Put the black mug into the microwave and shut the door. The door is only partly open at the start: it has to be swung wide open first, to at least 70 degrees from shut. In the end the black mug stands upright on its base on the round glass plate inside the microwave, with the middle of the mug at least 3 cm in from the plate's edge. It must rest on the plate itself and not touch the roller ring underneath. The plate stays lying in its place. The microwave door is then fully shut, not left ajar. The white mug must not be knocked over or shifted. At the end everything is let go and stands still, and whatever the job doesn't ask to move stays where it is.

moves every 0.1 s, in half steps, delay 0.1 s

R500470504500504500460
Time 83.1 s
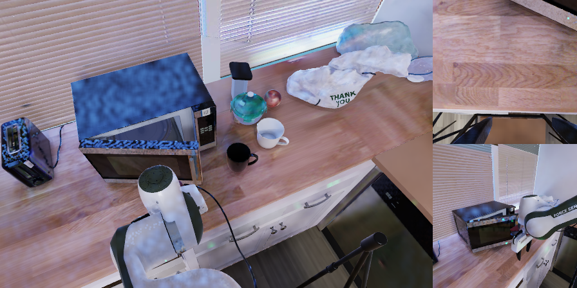C555 R462708315499600498592501540084e509590218

R498442512500508500460
R497404519500514500460
R499374522502518499460
R500354526502520499464
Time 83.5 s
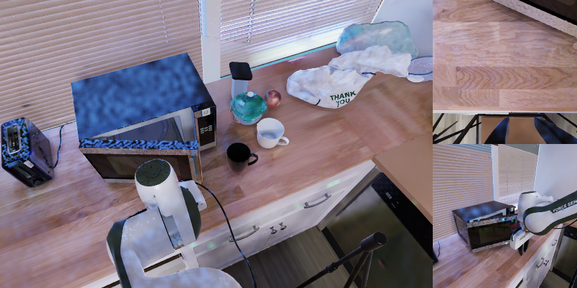C555 R461701317500600498593501536017e509590217

R502348525502522499483
R502346534502524499500
R499348544502526499500
R496356567502526499500
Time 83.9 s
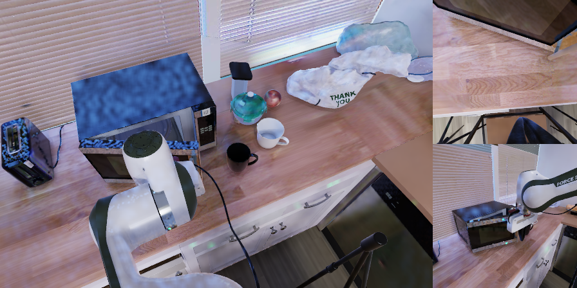C555 R460676323499600500597501525000e509590215

R495364585499528498500
R490388609498528496500
R486410630497528497500
R481440645495526498500
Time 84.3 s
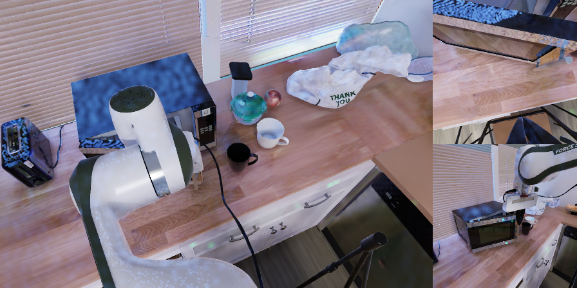C555 R459659333498600502599501513000e508591222

R480458652494526496500
R480474652494524496500
R480482646494522496500
R483486623497518497500
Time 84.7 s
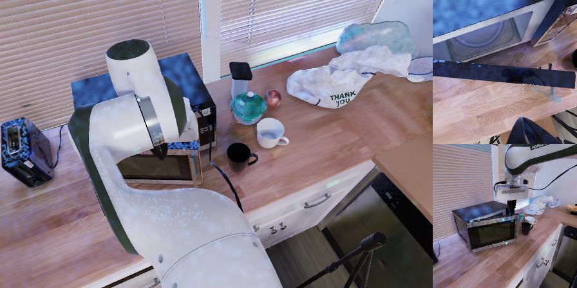C555 R456655354499600501600501502000e504594241

R487486601497514497500
R493484564499510498500
R498482536499506498500
R502482514500504496500
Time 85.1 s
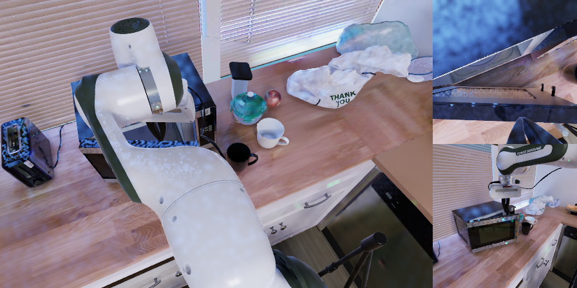C555 R454656366498600499600502497000e501598254

R503482503
R504484500
R502486499
R500490500
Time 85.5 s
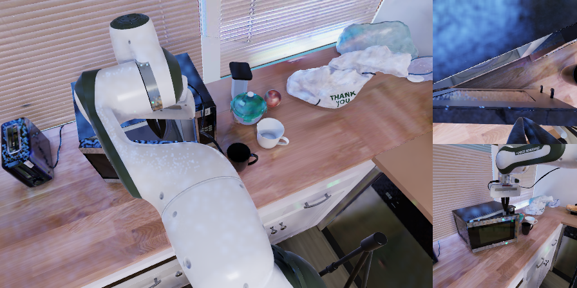C555 R455655366499600500600501496000e501599255

R499494503
hold
R500502504
R502504504
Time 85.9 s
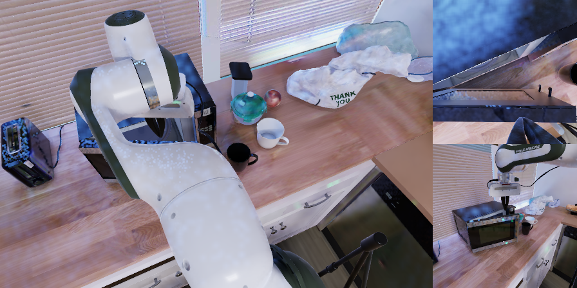C555 R454654366500600500600500496000e500599255

hold
hold
hold
hold
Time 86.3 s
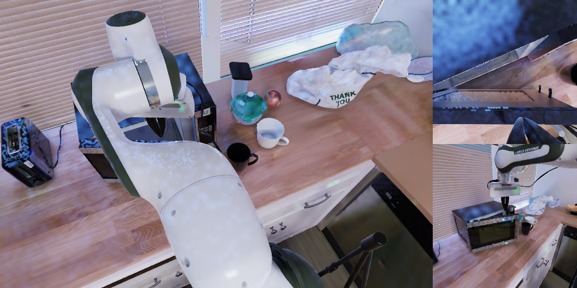C555 R455654367500600500600500495000e500600257

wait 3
R508512525
R514526553
R516554569
R516580578
R507604558
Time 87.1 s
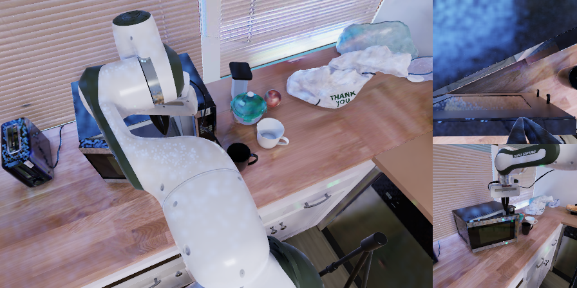C555 R457659373501600499600499493000e500602260

R503614532502494504500
R501592487502494504500
R503566446501494502500
R506532417
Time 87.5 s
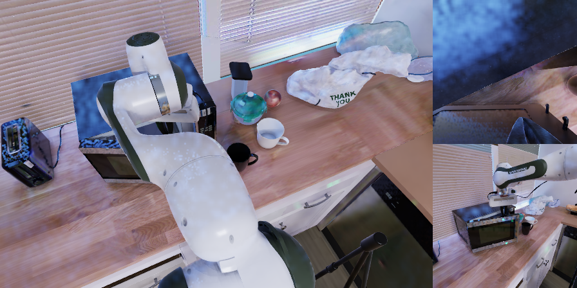C555 R457675376501600498600499494000e499604263

R506506397
R502494382504498505500
R497492371504498505500
R488498355
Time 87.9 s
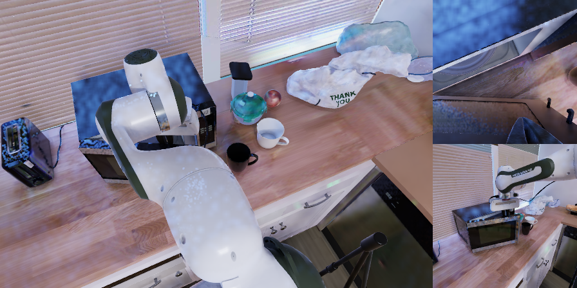C555 R457676365503600499600497496000e501599254

R477502345502502506500
R465506343502504506500
R457506342502504506500
R446508349501504508500
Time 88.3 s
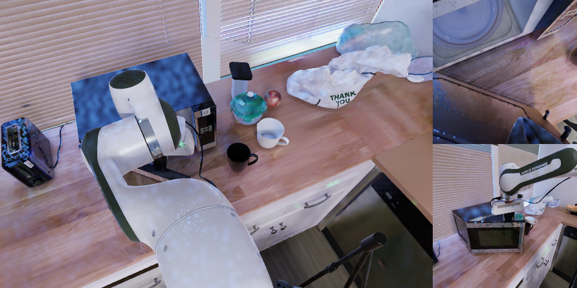C555 R451675344503600499600497497000e503593238

R441508356501504508500
R434508365503504507500
R429508374502504506500
R426510388502504506500
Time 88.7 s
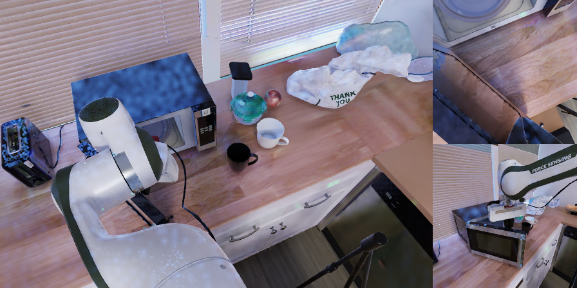C555 R442675328503600499600497497000e504591228

R428510402501504506500
R442510425501504508500
R453510442501504508500
R475510463501504506500
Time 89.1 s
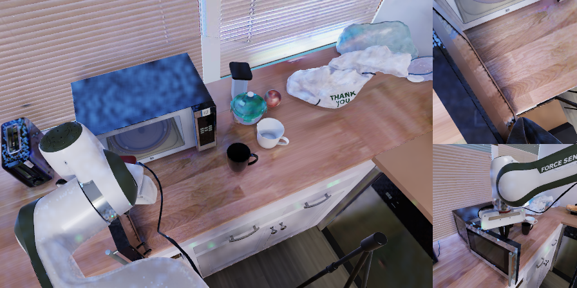C555 R432675317503600500600497497000e504590223

R489510474501504506500
R498508481501504506500
R499508483501504506500
R499508483501504506500
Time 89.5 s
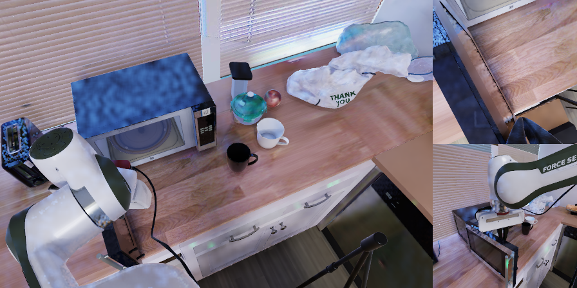C555 R430675316503600500600497497000e504590223

R499508483501504506500
R502506484501504506500
R504504489
R504500494
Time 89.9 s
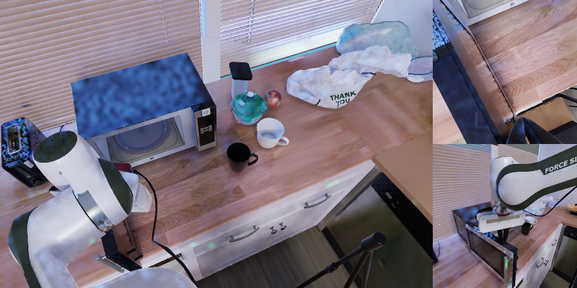C555 R430676314500600499600500495000e505590221

R504498498
hold
R500500504
R498500505
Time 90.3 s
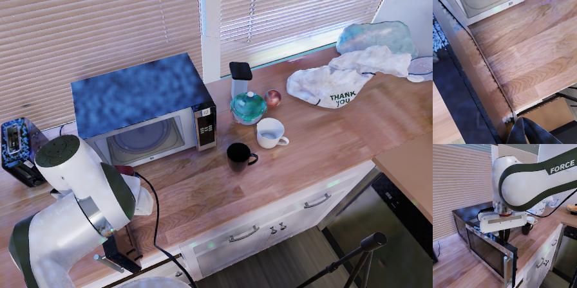C555 R431676313500600500600500495000e505590219

R497502503
R497502503
R497502503
R497502503
R497502503
R497502503
R526504519500486500500
R555506537502476499500
R598510560504460500500
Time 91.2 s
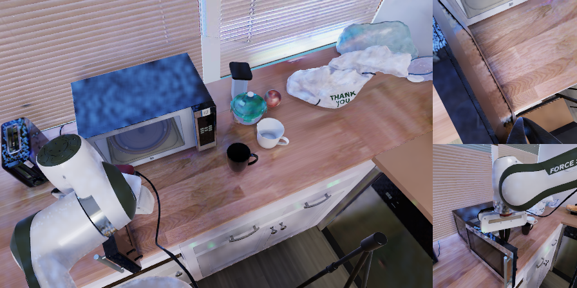C555 R432676315500600500600500499000e506590220

R631514577509450501500
R645516579510442502500
R646512572512440502500
R640508562513438501500
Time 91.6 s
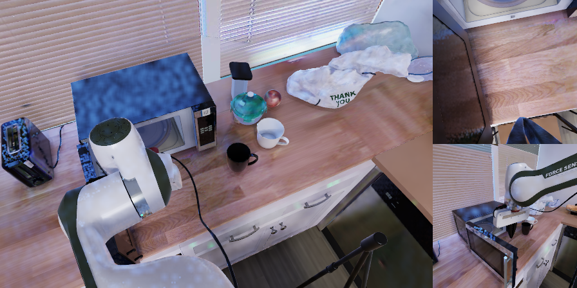C555 R451679328496600502596504526000e508590221

R631506557514436503500
R628506554514436503540
R625508553512436503540
R620508553511438504537
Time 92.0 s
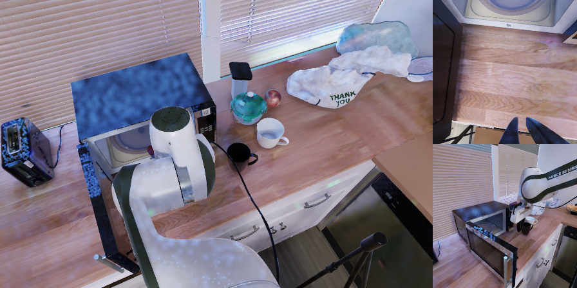C555 R471680339491599507583503556032e511590222

R615510555509438505517
R610512559509440505505
R606516565507440506500
R605518573508444508500
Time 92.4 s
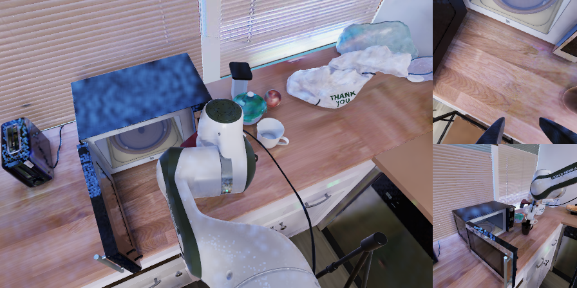C555 R490682347486599509561502579049e514590225

R605520579507446510500
R610524584507450512500
R612526585506452515500
R611530581505458517500
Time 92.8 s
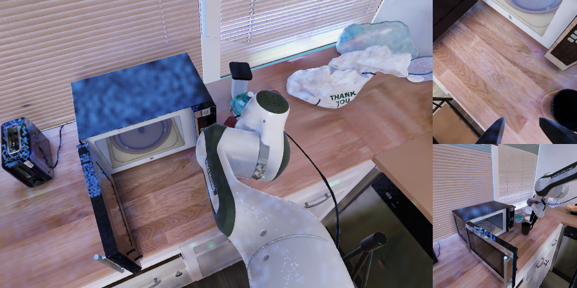C555 R508685357477597510539500592049e515592234

R607530578504462520500
R601532574503468523500
R596532572501472523500
R588532569501474522500
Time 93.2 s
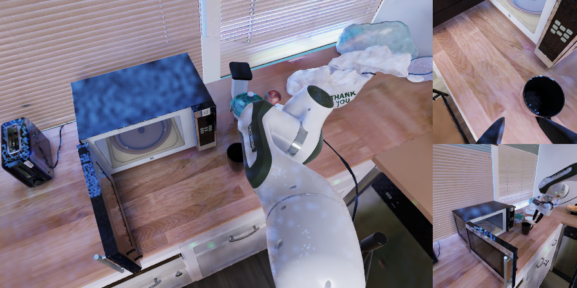C555 R525689367463592510524499597049e517596249

R583530567501476522500
R571526559501480517500
R561522550500482515500
R536514534499486509500
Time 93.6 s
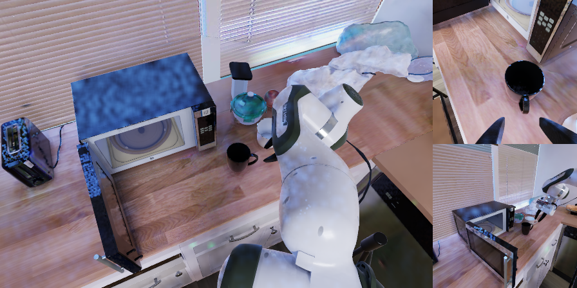C555 R538694375452588508515499599049e520603263

R516504522498490505500
R498498512497492503500
R491492504498494501500
R491492499498494501500
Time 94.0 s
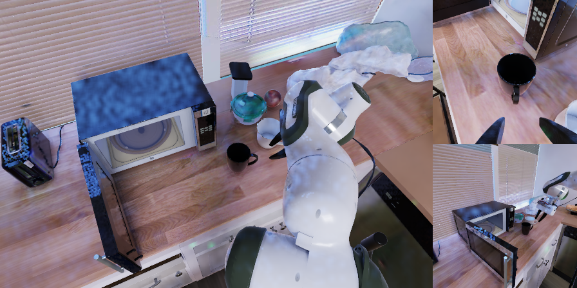C555 R540695378451587507513499599049e522607268

R493496499
R495498498
hold
hold
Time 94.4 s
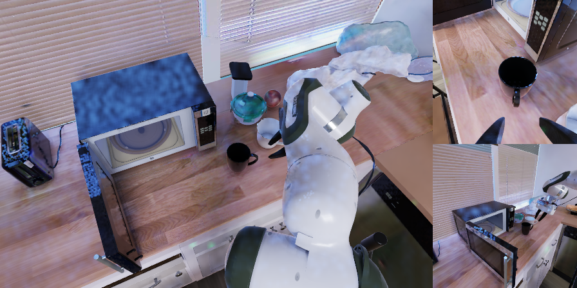C555 R539694377450586506511500599049e522607268

R503504501
R503504501
R504502498
hold
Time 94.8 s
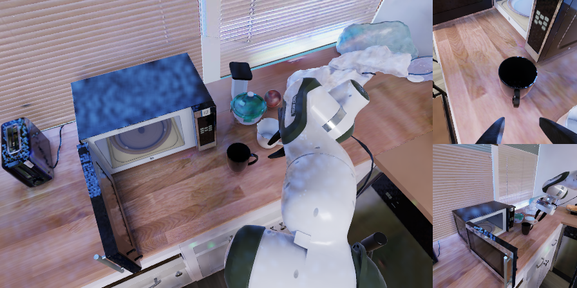C555 R539694378450587505511500599049e522607268

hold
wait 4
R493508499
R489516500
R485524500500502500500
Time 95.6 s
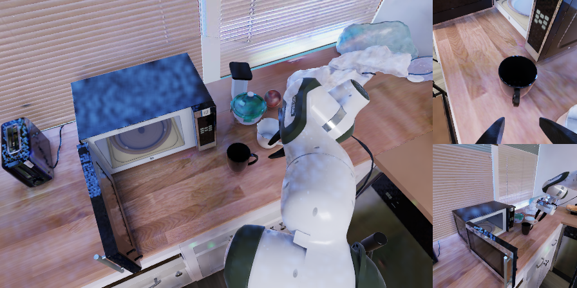C555 R539694378451587505510500599049e521607269

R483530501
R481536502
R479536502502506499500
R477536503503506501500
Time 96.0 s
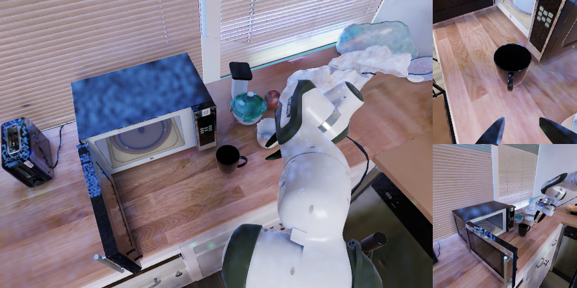C555 R537698377451587504510501599049e521608269

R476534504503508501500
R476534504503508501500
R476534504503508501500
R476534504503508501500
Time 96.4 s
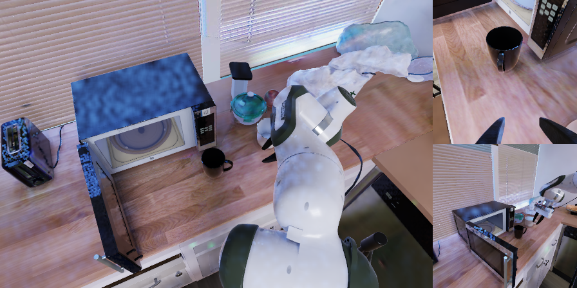C555 R534702378451587504511501599049e520608270

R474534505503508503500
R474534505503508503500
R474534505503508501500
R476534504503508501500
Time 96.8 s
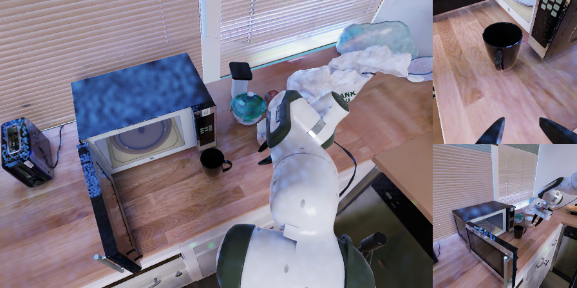C555 R531707378451587505512501599049e519608270

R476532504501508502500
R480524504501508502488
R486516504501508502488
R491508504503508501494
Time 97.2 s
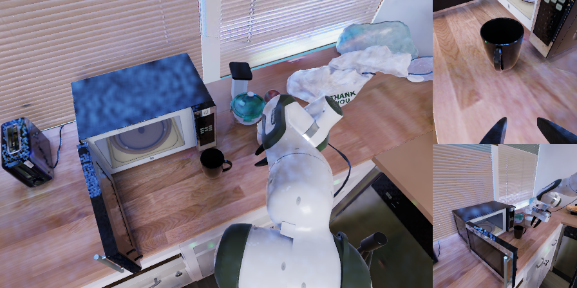C555 R529710378451587505512501599038e518609271

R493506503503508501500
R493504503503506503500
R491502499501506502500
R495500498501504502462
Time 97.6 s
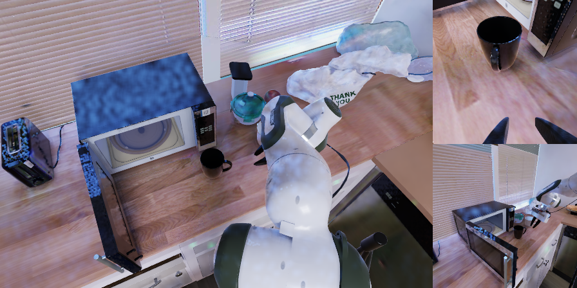C555 R528711379451587507514500599029e518609271

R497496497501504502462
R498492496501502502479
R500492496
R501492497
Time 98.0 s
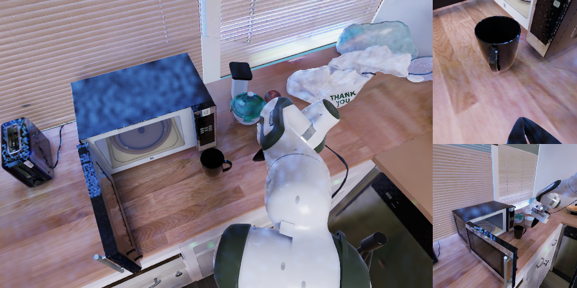C555 R528711379451587507515500599000e518608271

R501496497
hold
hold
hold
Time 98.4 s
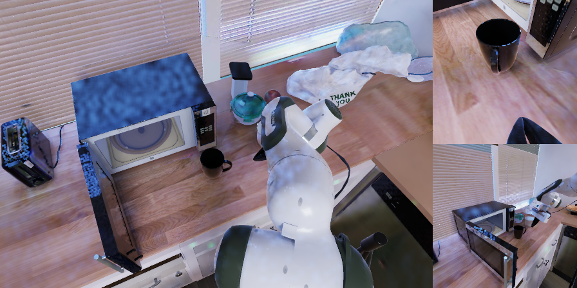C555 R528711379451587508516500599000e518608270

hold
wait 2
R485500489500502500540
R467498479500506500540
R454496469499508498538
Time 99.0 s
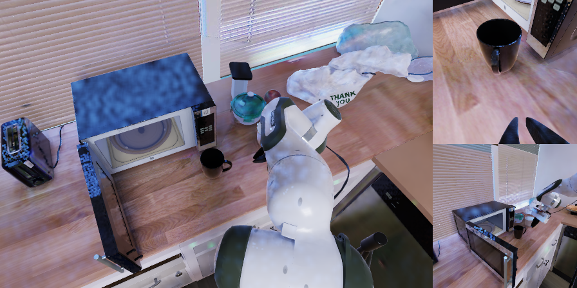C555 R527711378450587508516501599032e518607269

R445492463499508498517
R447490462502508499505
R452490464502508499500
R454494469502508499500
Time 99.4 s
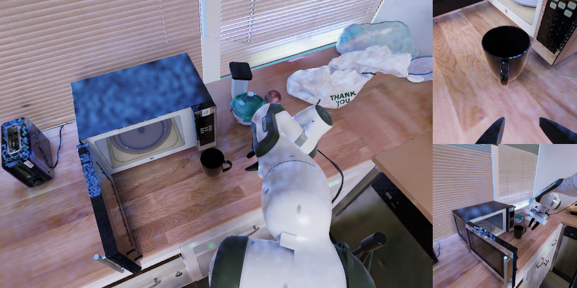C555 R519711374451587509520501598049e516604264

R454494474502506499500
R444498485502506499500
R434500493
R435502502
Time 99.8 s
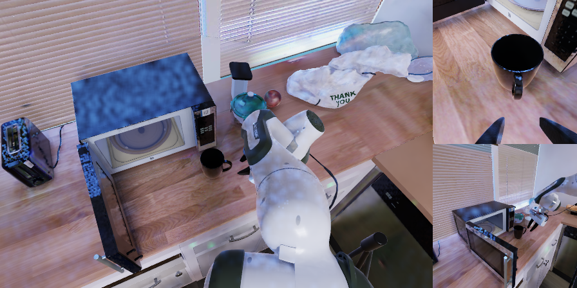C555 R512710371451587511523501597049e514601260

R440502508
R462500508
R481498506
R495496504
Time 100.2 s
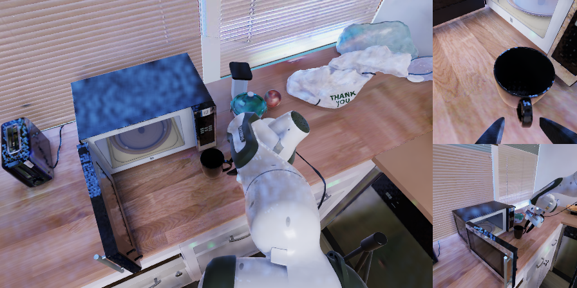C555 R505711371451587511523501597049e513601260

R502496504
R502496504
hold
hold
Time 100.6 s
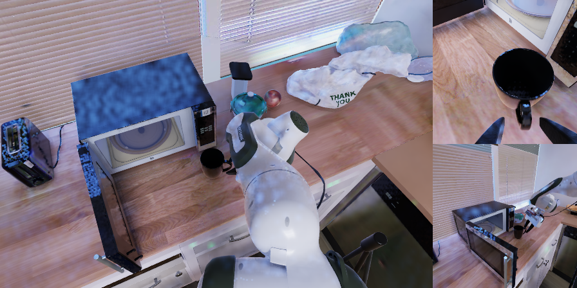C555 R505711372451587511523500597049e513601260

hold
hold
hold
hold
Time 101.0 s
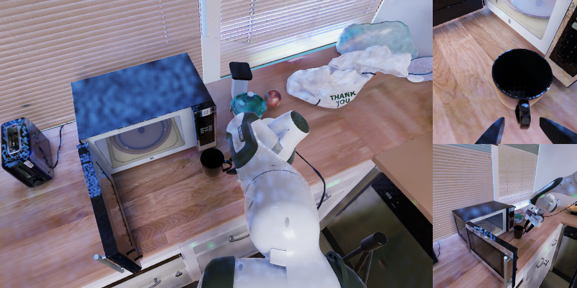C555 R505710372451587512524500597049e513600259

hold
hold
hold
R500500500500500500460
R500500500500500500460
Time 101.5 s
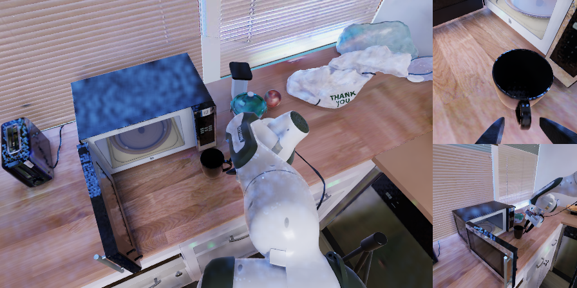C555 R505711372452587512524500597034e513600259

R500500500500500500466
R500500500500500500485
R500500500500500500489
R500500500500500500489
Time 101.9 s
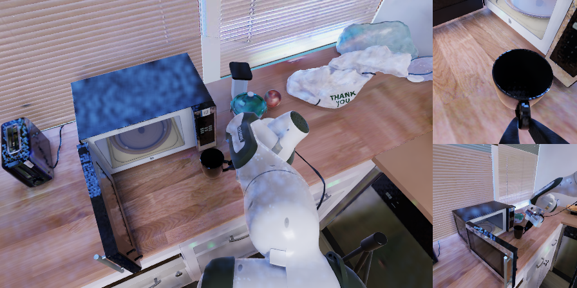C555 R505710372451587512524500597012e513600258

R500500500500500500489
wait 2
R500474500
R500448500
R486414493500508500490
R472384486499514498490
R455390471497520499490
R443406459497524499490
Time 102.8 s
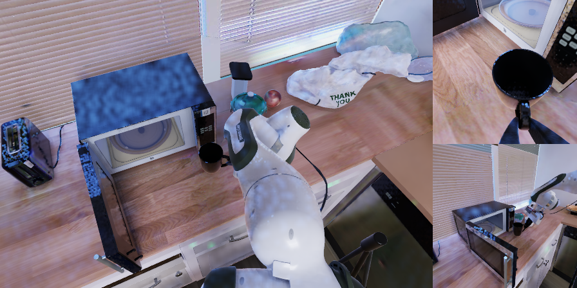C555 R502699372452586516531500595012e513597253

R441438453499526498490
R444462455498528496490
R444474456498528494490
R443478459499530494490
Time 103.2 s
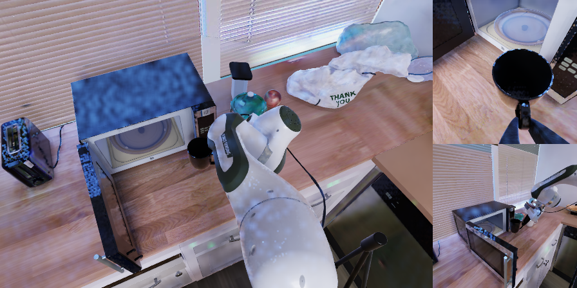C555 R492692367454586522545502589012e512593242

R441474464500530496490
R438470466502532495490
R434470467502534495490
R430468469503536497490
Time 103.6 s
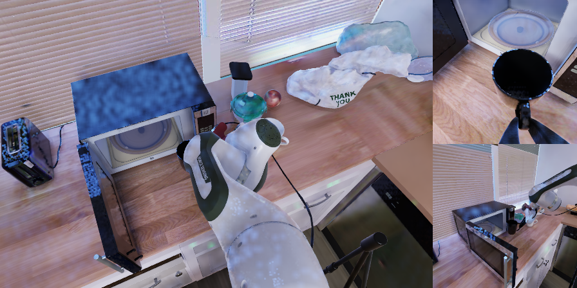C555 R482691362459587529560502580012e512591234

R422470470503538497490
R417472474503538497490
R415476480503538497490
R417478483503536497490
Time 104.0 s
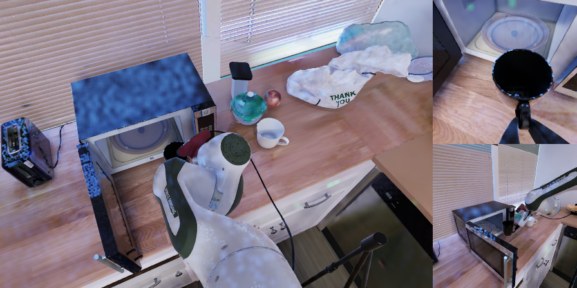C555 R468690357467587536576502565012e510591228

R422480490503534497490
R428480494503534497490
R436480499505532496490
R441482504505532496490
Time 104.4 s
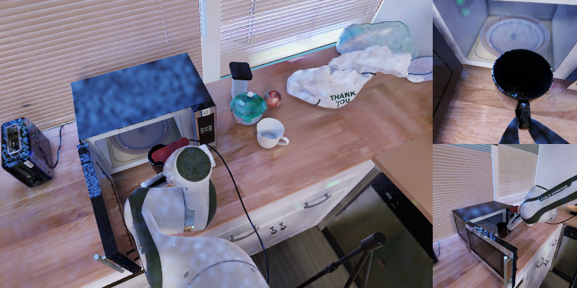C555 R455690353474588541587502550012e507590226

R447484508506528498490
R452486510506524498490
R470486517506516498490
R485486522506508498490
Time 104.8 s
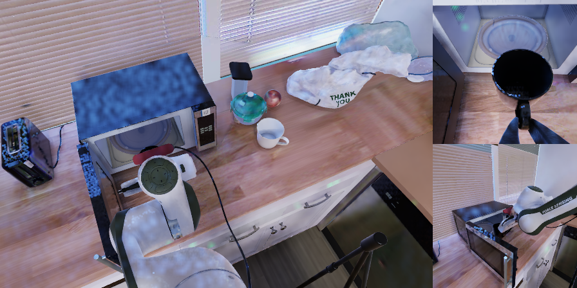C555 R447689350481588544593502537012e505591225

R495486528506504498490
R500484530
R497484529
R494486527
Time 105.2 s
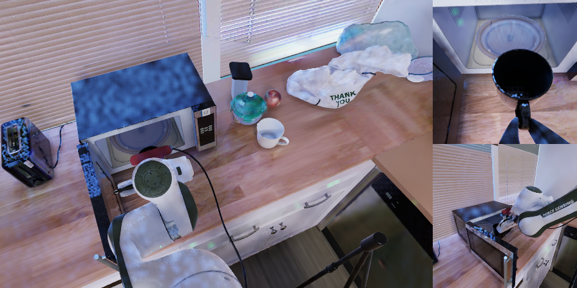C555 R447689351482587545594501535012e504591225

R492486523
R493490518
R495496513
R497500508
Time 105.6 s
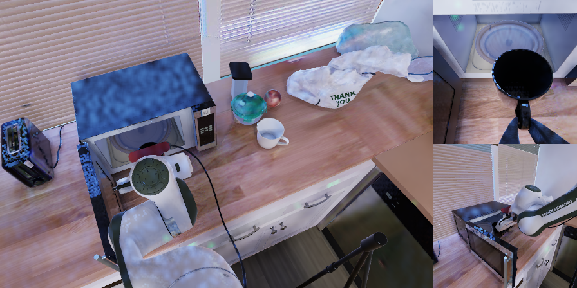C555 R446687354482587547593500536012e504591226

hold
hold
R502500495
R502498495
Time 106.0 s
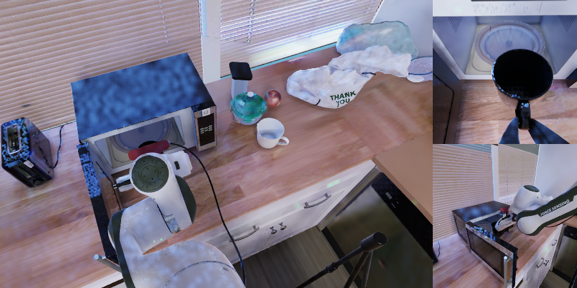C555 R446688354482587547593500536012e504591228

R502498495
R502498495
R502498495
R502498495
R502498495
R502498495
R492498521
R479498548
R466500573
R458506594498498501490
R458512594
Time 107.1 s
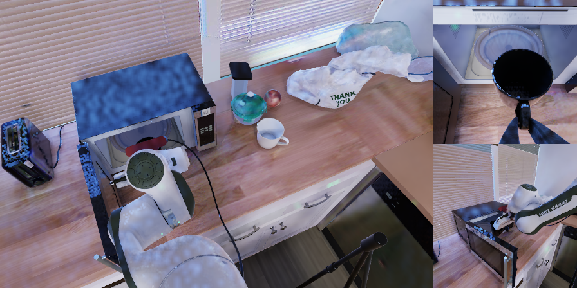C555 R443686360483586548593498536012e503592232

R456518601494496502490
R455518604494498502490
R464514583
R464514583
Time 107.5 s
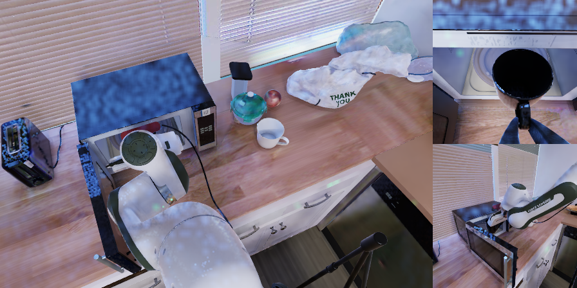C555 R438686372482586547593499536012e503594244

R466516582
R471514565
R470518563
R471520558
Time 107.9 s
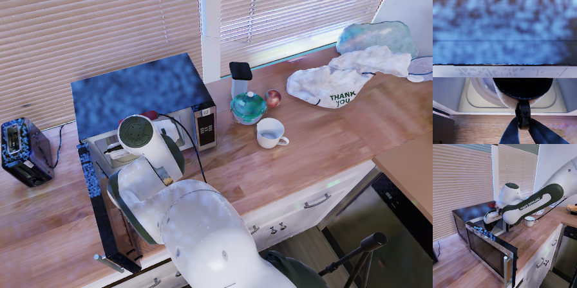C555 R435687381482586547593500536012e502598253

R470520556
R476520545
R480528535
R485534526
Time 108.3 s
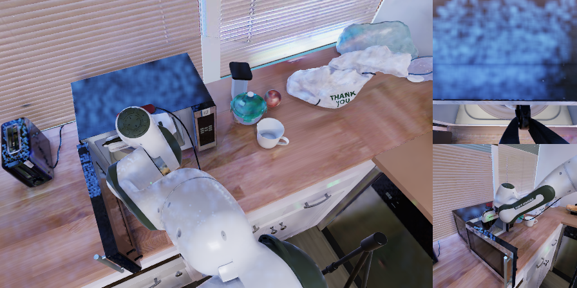C555 R432687387481586547593501536012e501601259

R489538520
R490534517
R490532517
R489532515
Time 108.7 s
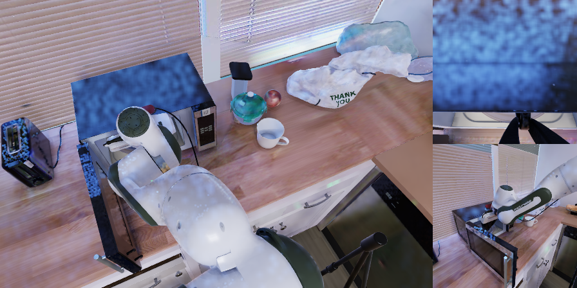C555 R432691388482587546593500536012e501602261

R488532514
R488532514
R488526514
R490520513
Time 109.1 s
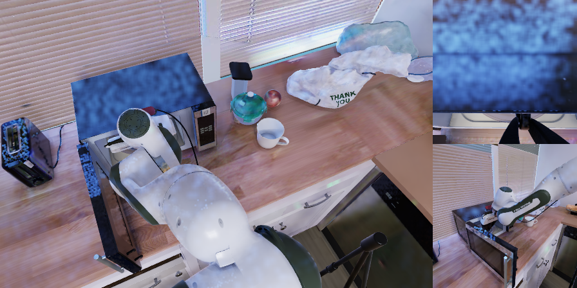C555 R432693388482587546593500536012e501603262

R490516513
R489514511
R489514511
R489514511
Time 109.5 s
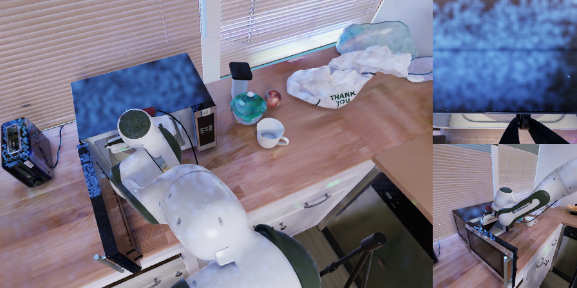C555 R432693388482587546593500536012e500603263

R491514510
R493512509
R496506506
hold
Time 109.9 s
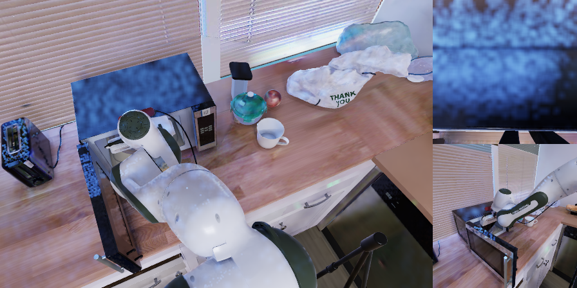C555 R431695390481587546593500537012e500604264

hold
R501502497
R503502497
R503502497
R503502497
R503502497
R503502497
R503502497
R503502497
R503502497499500498531
R503502497499500498531
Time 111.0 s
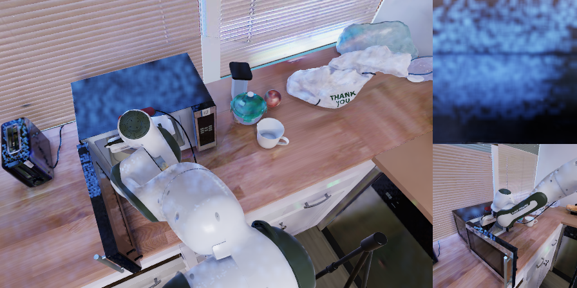C555 R431695390481587546593500537020e500604265

R503502497499500498521
R503502497
R503502497
R503502497
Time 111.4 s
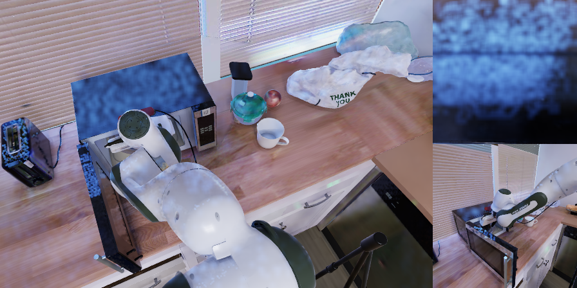C555 R431695390482587546593500537041e500604264

hold
R511484474
R519466448
R529442416
R538424386
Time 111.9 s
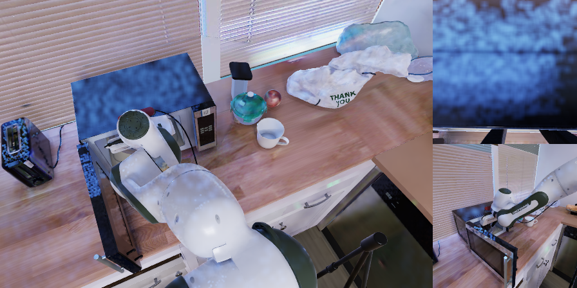C555 R432692387482587547593499537041e500602260

R533408368498504501500
R525400361498506501500
R513402368497506499500
R504408377498508501500
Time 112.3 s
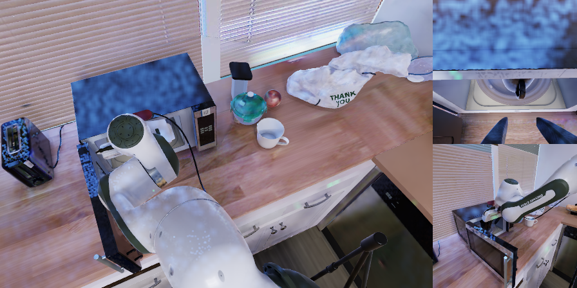C555 R434677371484587547594500533041e502594243

R499416390498510501500
R493424397499510503500
R486432402497510503460
R481438404497512503460
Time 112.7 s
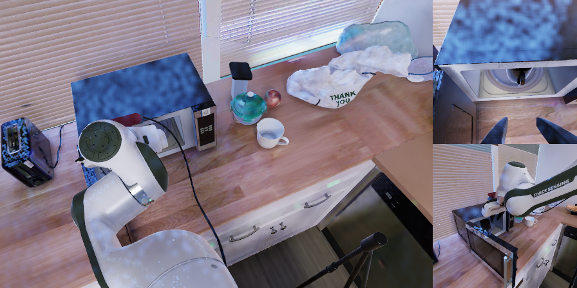C555 R433663357487587548596498529025e503591226

R474448403497512503475
R466454399497514503495
R454466393495514504500
R445474386495516504500
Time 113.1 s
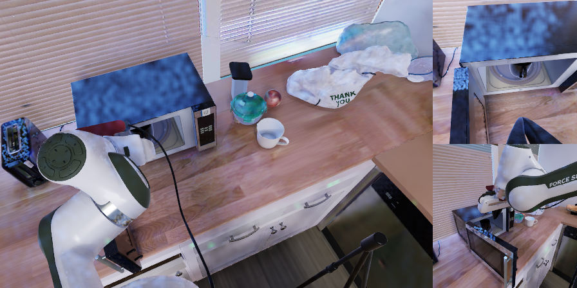C555 R428654344491587549598498521000e503591215

R429486376495520504500
R417496368495522504500
R412504366494524502500
R415506371494524502500
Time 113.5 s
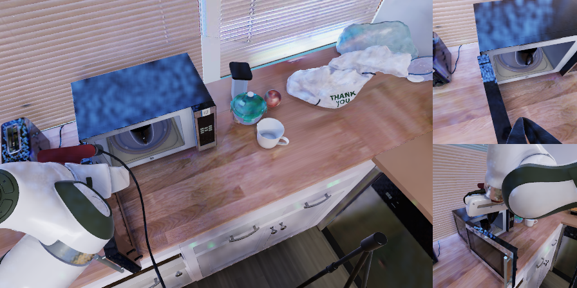C555 R414653322496588548600500508000e502592206

R433534394496522502500
R449560417498520501500
R480592452497516499500
R504614479499512498500
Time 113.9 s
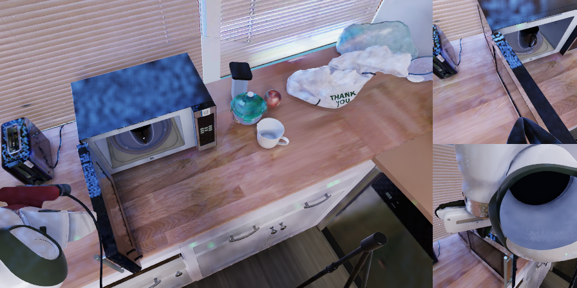C555 R406659308500588547600500498000e500593203

R515608500499508498500
R513594510
R504562509
R495534509
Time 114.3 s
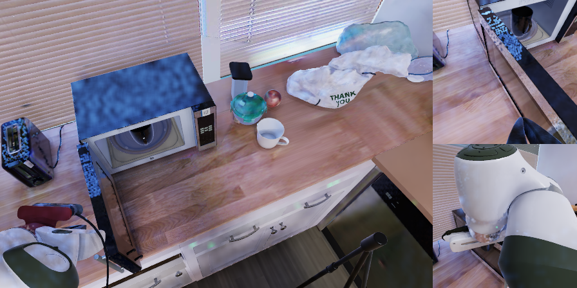C555 R410673307504589546600499493000e499593202

R490516507
R488510507
R488510507
R488510507
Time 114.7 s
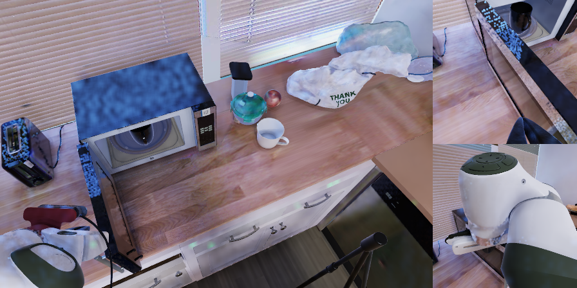C555 R410673307504588546600499493000e499593203

R490510507
R493508505
R497506503
hold
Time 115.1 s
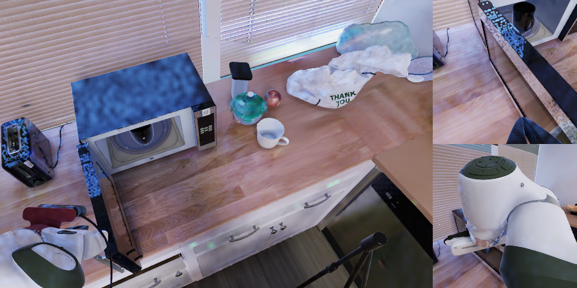C555 R408675308503588547600500494000e498593203

hold
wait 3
R522500510
R541502519500496500500
R565506531498494501500
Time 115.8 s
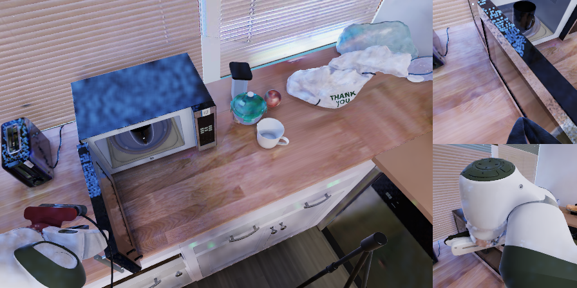C555 R409675309503589546600500494000e498593204

R580506535498492501500
R590504533498490501500
R596500531498488501500
R603496538496486502500
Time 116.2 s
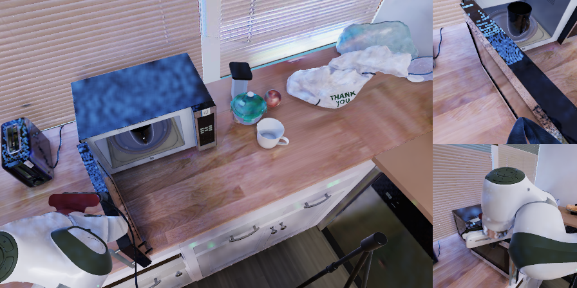C555 R420677318501589546600499499000e500592205

R609492547496482502500
R608492560494480502500
R603494569494480502500
R588494580493478503500
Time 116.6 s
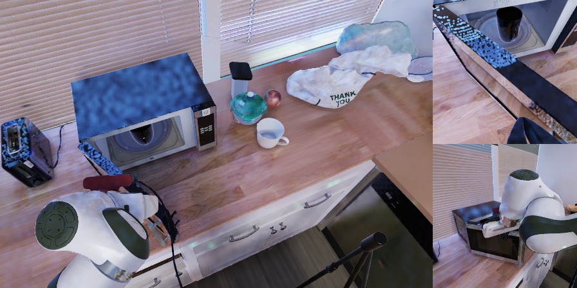C555 R437677329499589545600498507000e504592206

R574498588491478504500
R553502599489476505500
R539504612489476505500
R520504624489476505500
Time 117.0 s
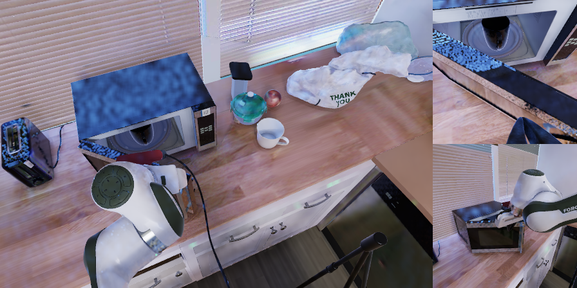C555 R451676343495590543598497518000e506591213

R511504632489476505500
R499504640490478507500
R491502643489478505500
R482502636489478505500
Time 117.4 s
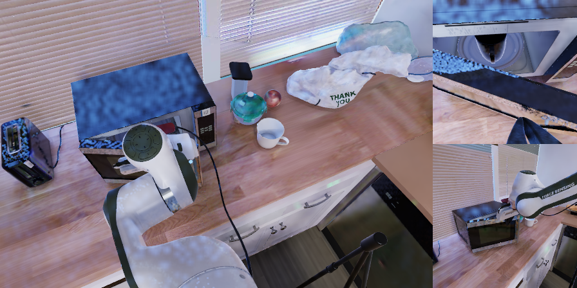C555 R454677362491591540596497528000e505591230

R474500628489480505500
R470500608491484504500
R470498589491488504500
R471496565493492503500
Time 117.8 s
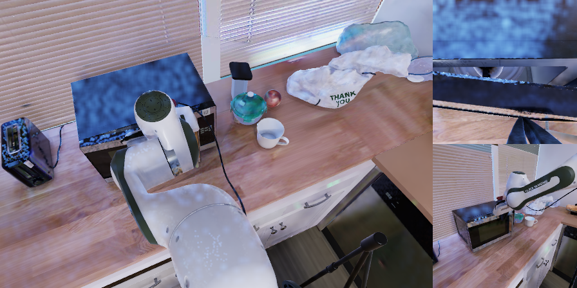C555 R452677379488592537594498535000e504595245

R477494547493494503500
R481494528494496502500
R487494514494496502500
R487492510
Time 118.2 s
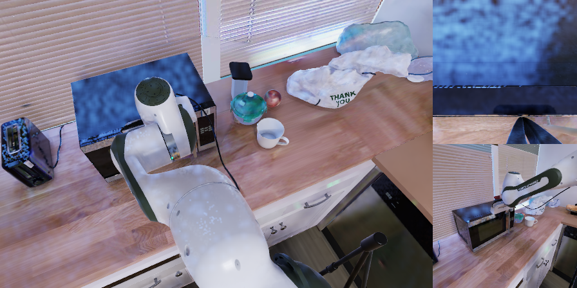C555 R451678384488593535594499535000e503597252

R487492510
R487492510
R487492510
R487492510
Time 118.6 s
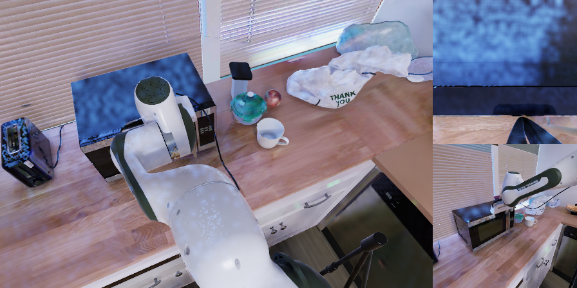C555 R451678384488593534593498536000e503597252

R487492510
R487492510
R487492510
R487492510
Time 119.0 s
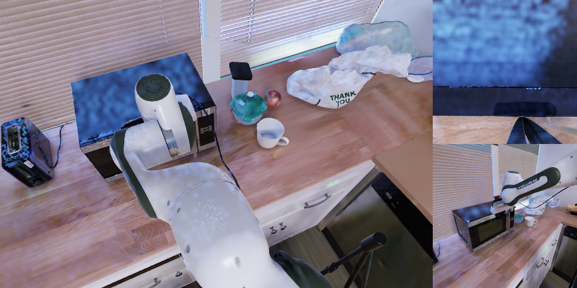C555 R451678384488594533593499536000e503597252

R487492510
R487492510
R497486488
R505480465
R531460450
R554442433
R580434429
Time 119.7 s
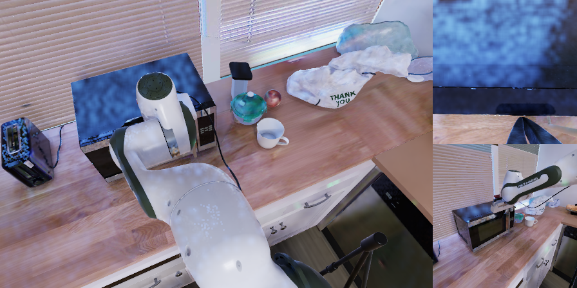C555 R452674383485593534593501537000e504596249

R594434425
R586450431499502498540
R569464438497502499540
R544488446496500500540
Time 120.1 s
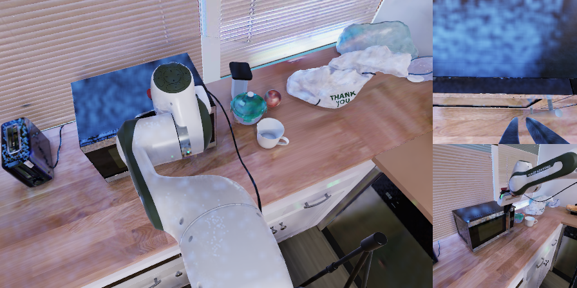C555 R463663379486592536593500537032e506593241

R526504454495500498540
R518514460495500498537
R513516464496500500520
R514514466496500500505
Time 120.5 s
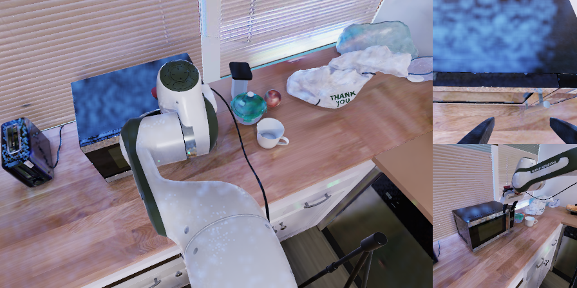C555 R465662377486592536593500537082e507592238

R514512466
R513508468
R511504476
R508500483
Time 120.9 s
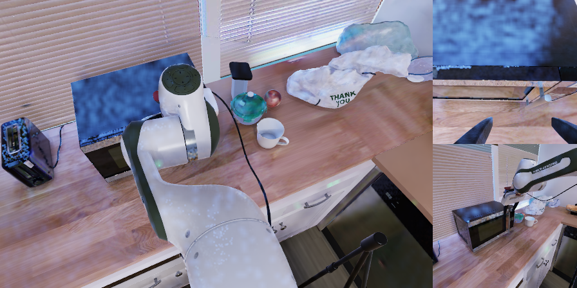C555 R466663374486593534593500537083e507592237

R503500492
hold
R497502503
R496502506
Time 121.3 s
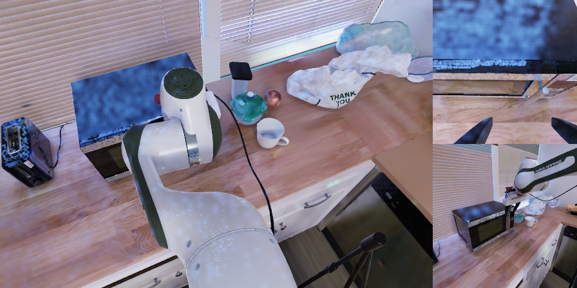C555 R467663372486593534593500537083e507592235

R496502506
R496500506
R496500506
R496500506
R497500508
R499500507
R499500507
R499500507
R499500507
R498500505
R498500505
hold
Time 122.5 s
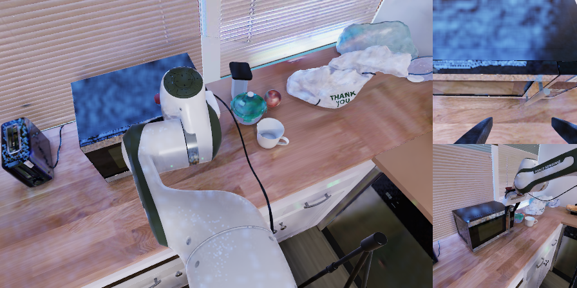C555 R466663373486593534593501537083e507592235

hold
hold
hold
hold
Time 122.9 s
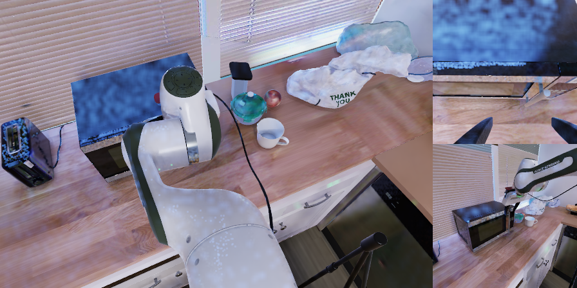C555 R466663373486593534593501537083e507592236

hold
hold
hold
hold
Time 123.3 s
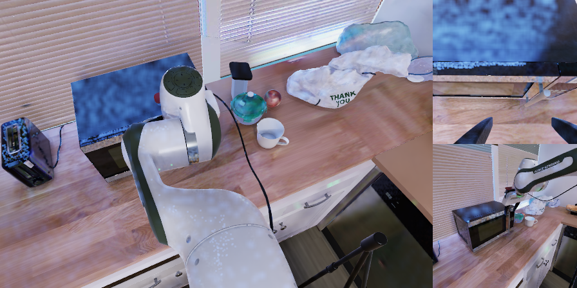C555 R466663373486593534593501537083e507592236

hold
hold
hold
hold
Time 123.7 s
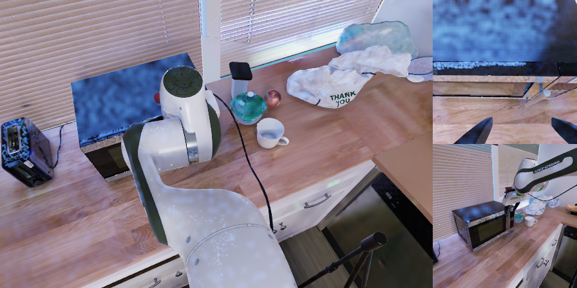C555 R466663373486593534593501537083e507592236

hold
hold
hold
hold
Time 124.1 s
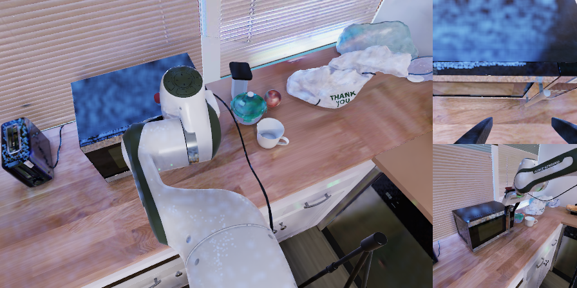C555 R466663373486593534593501537083e507592236

done
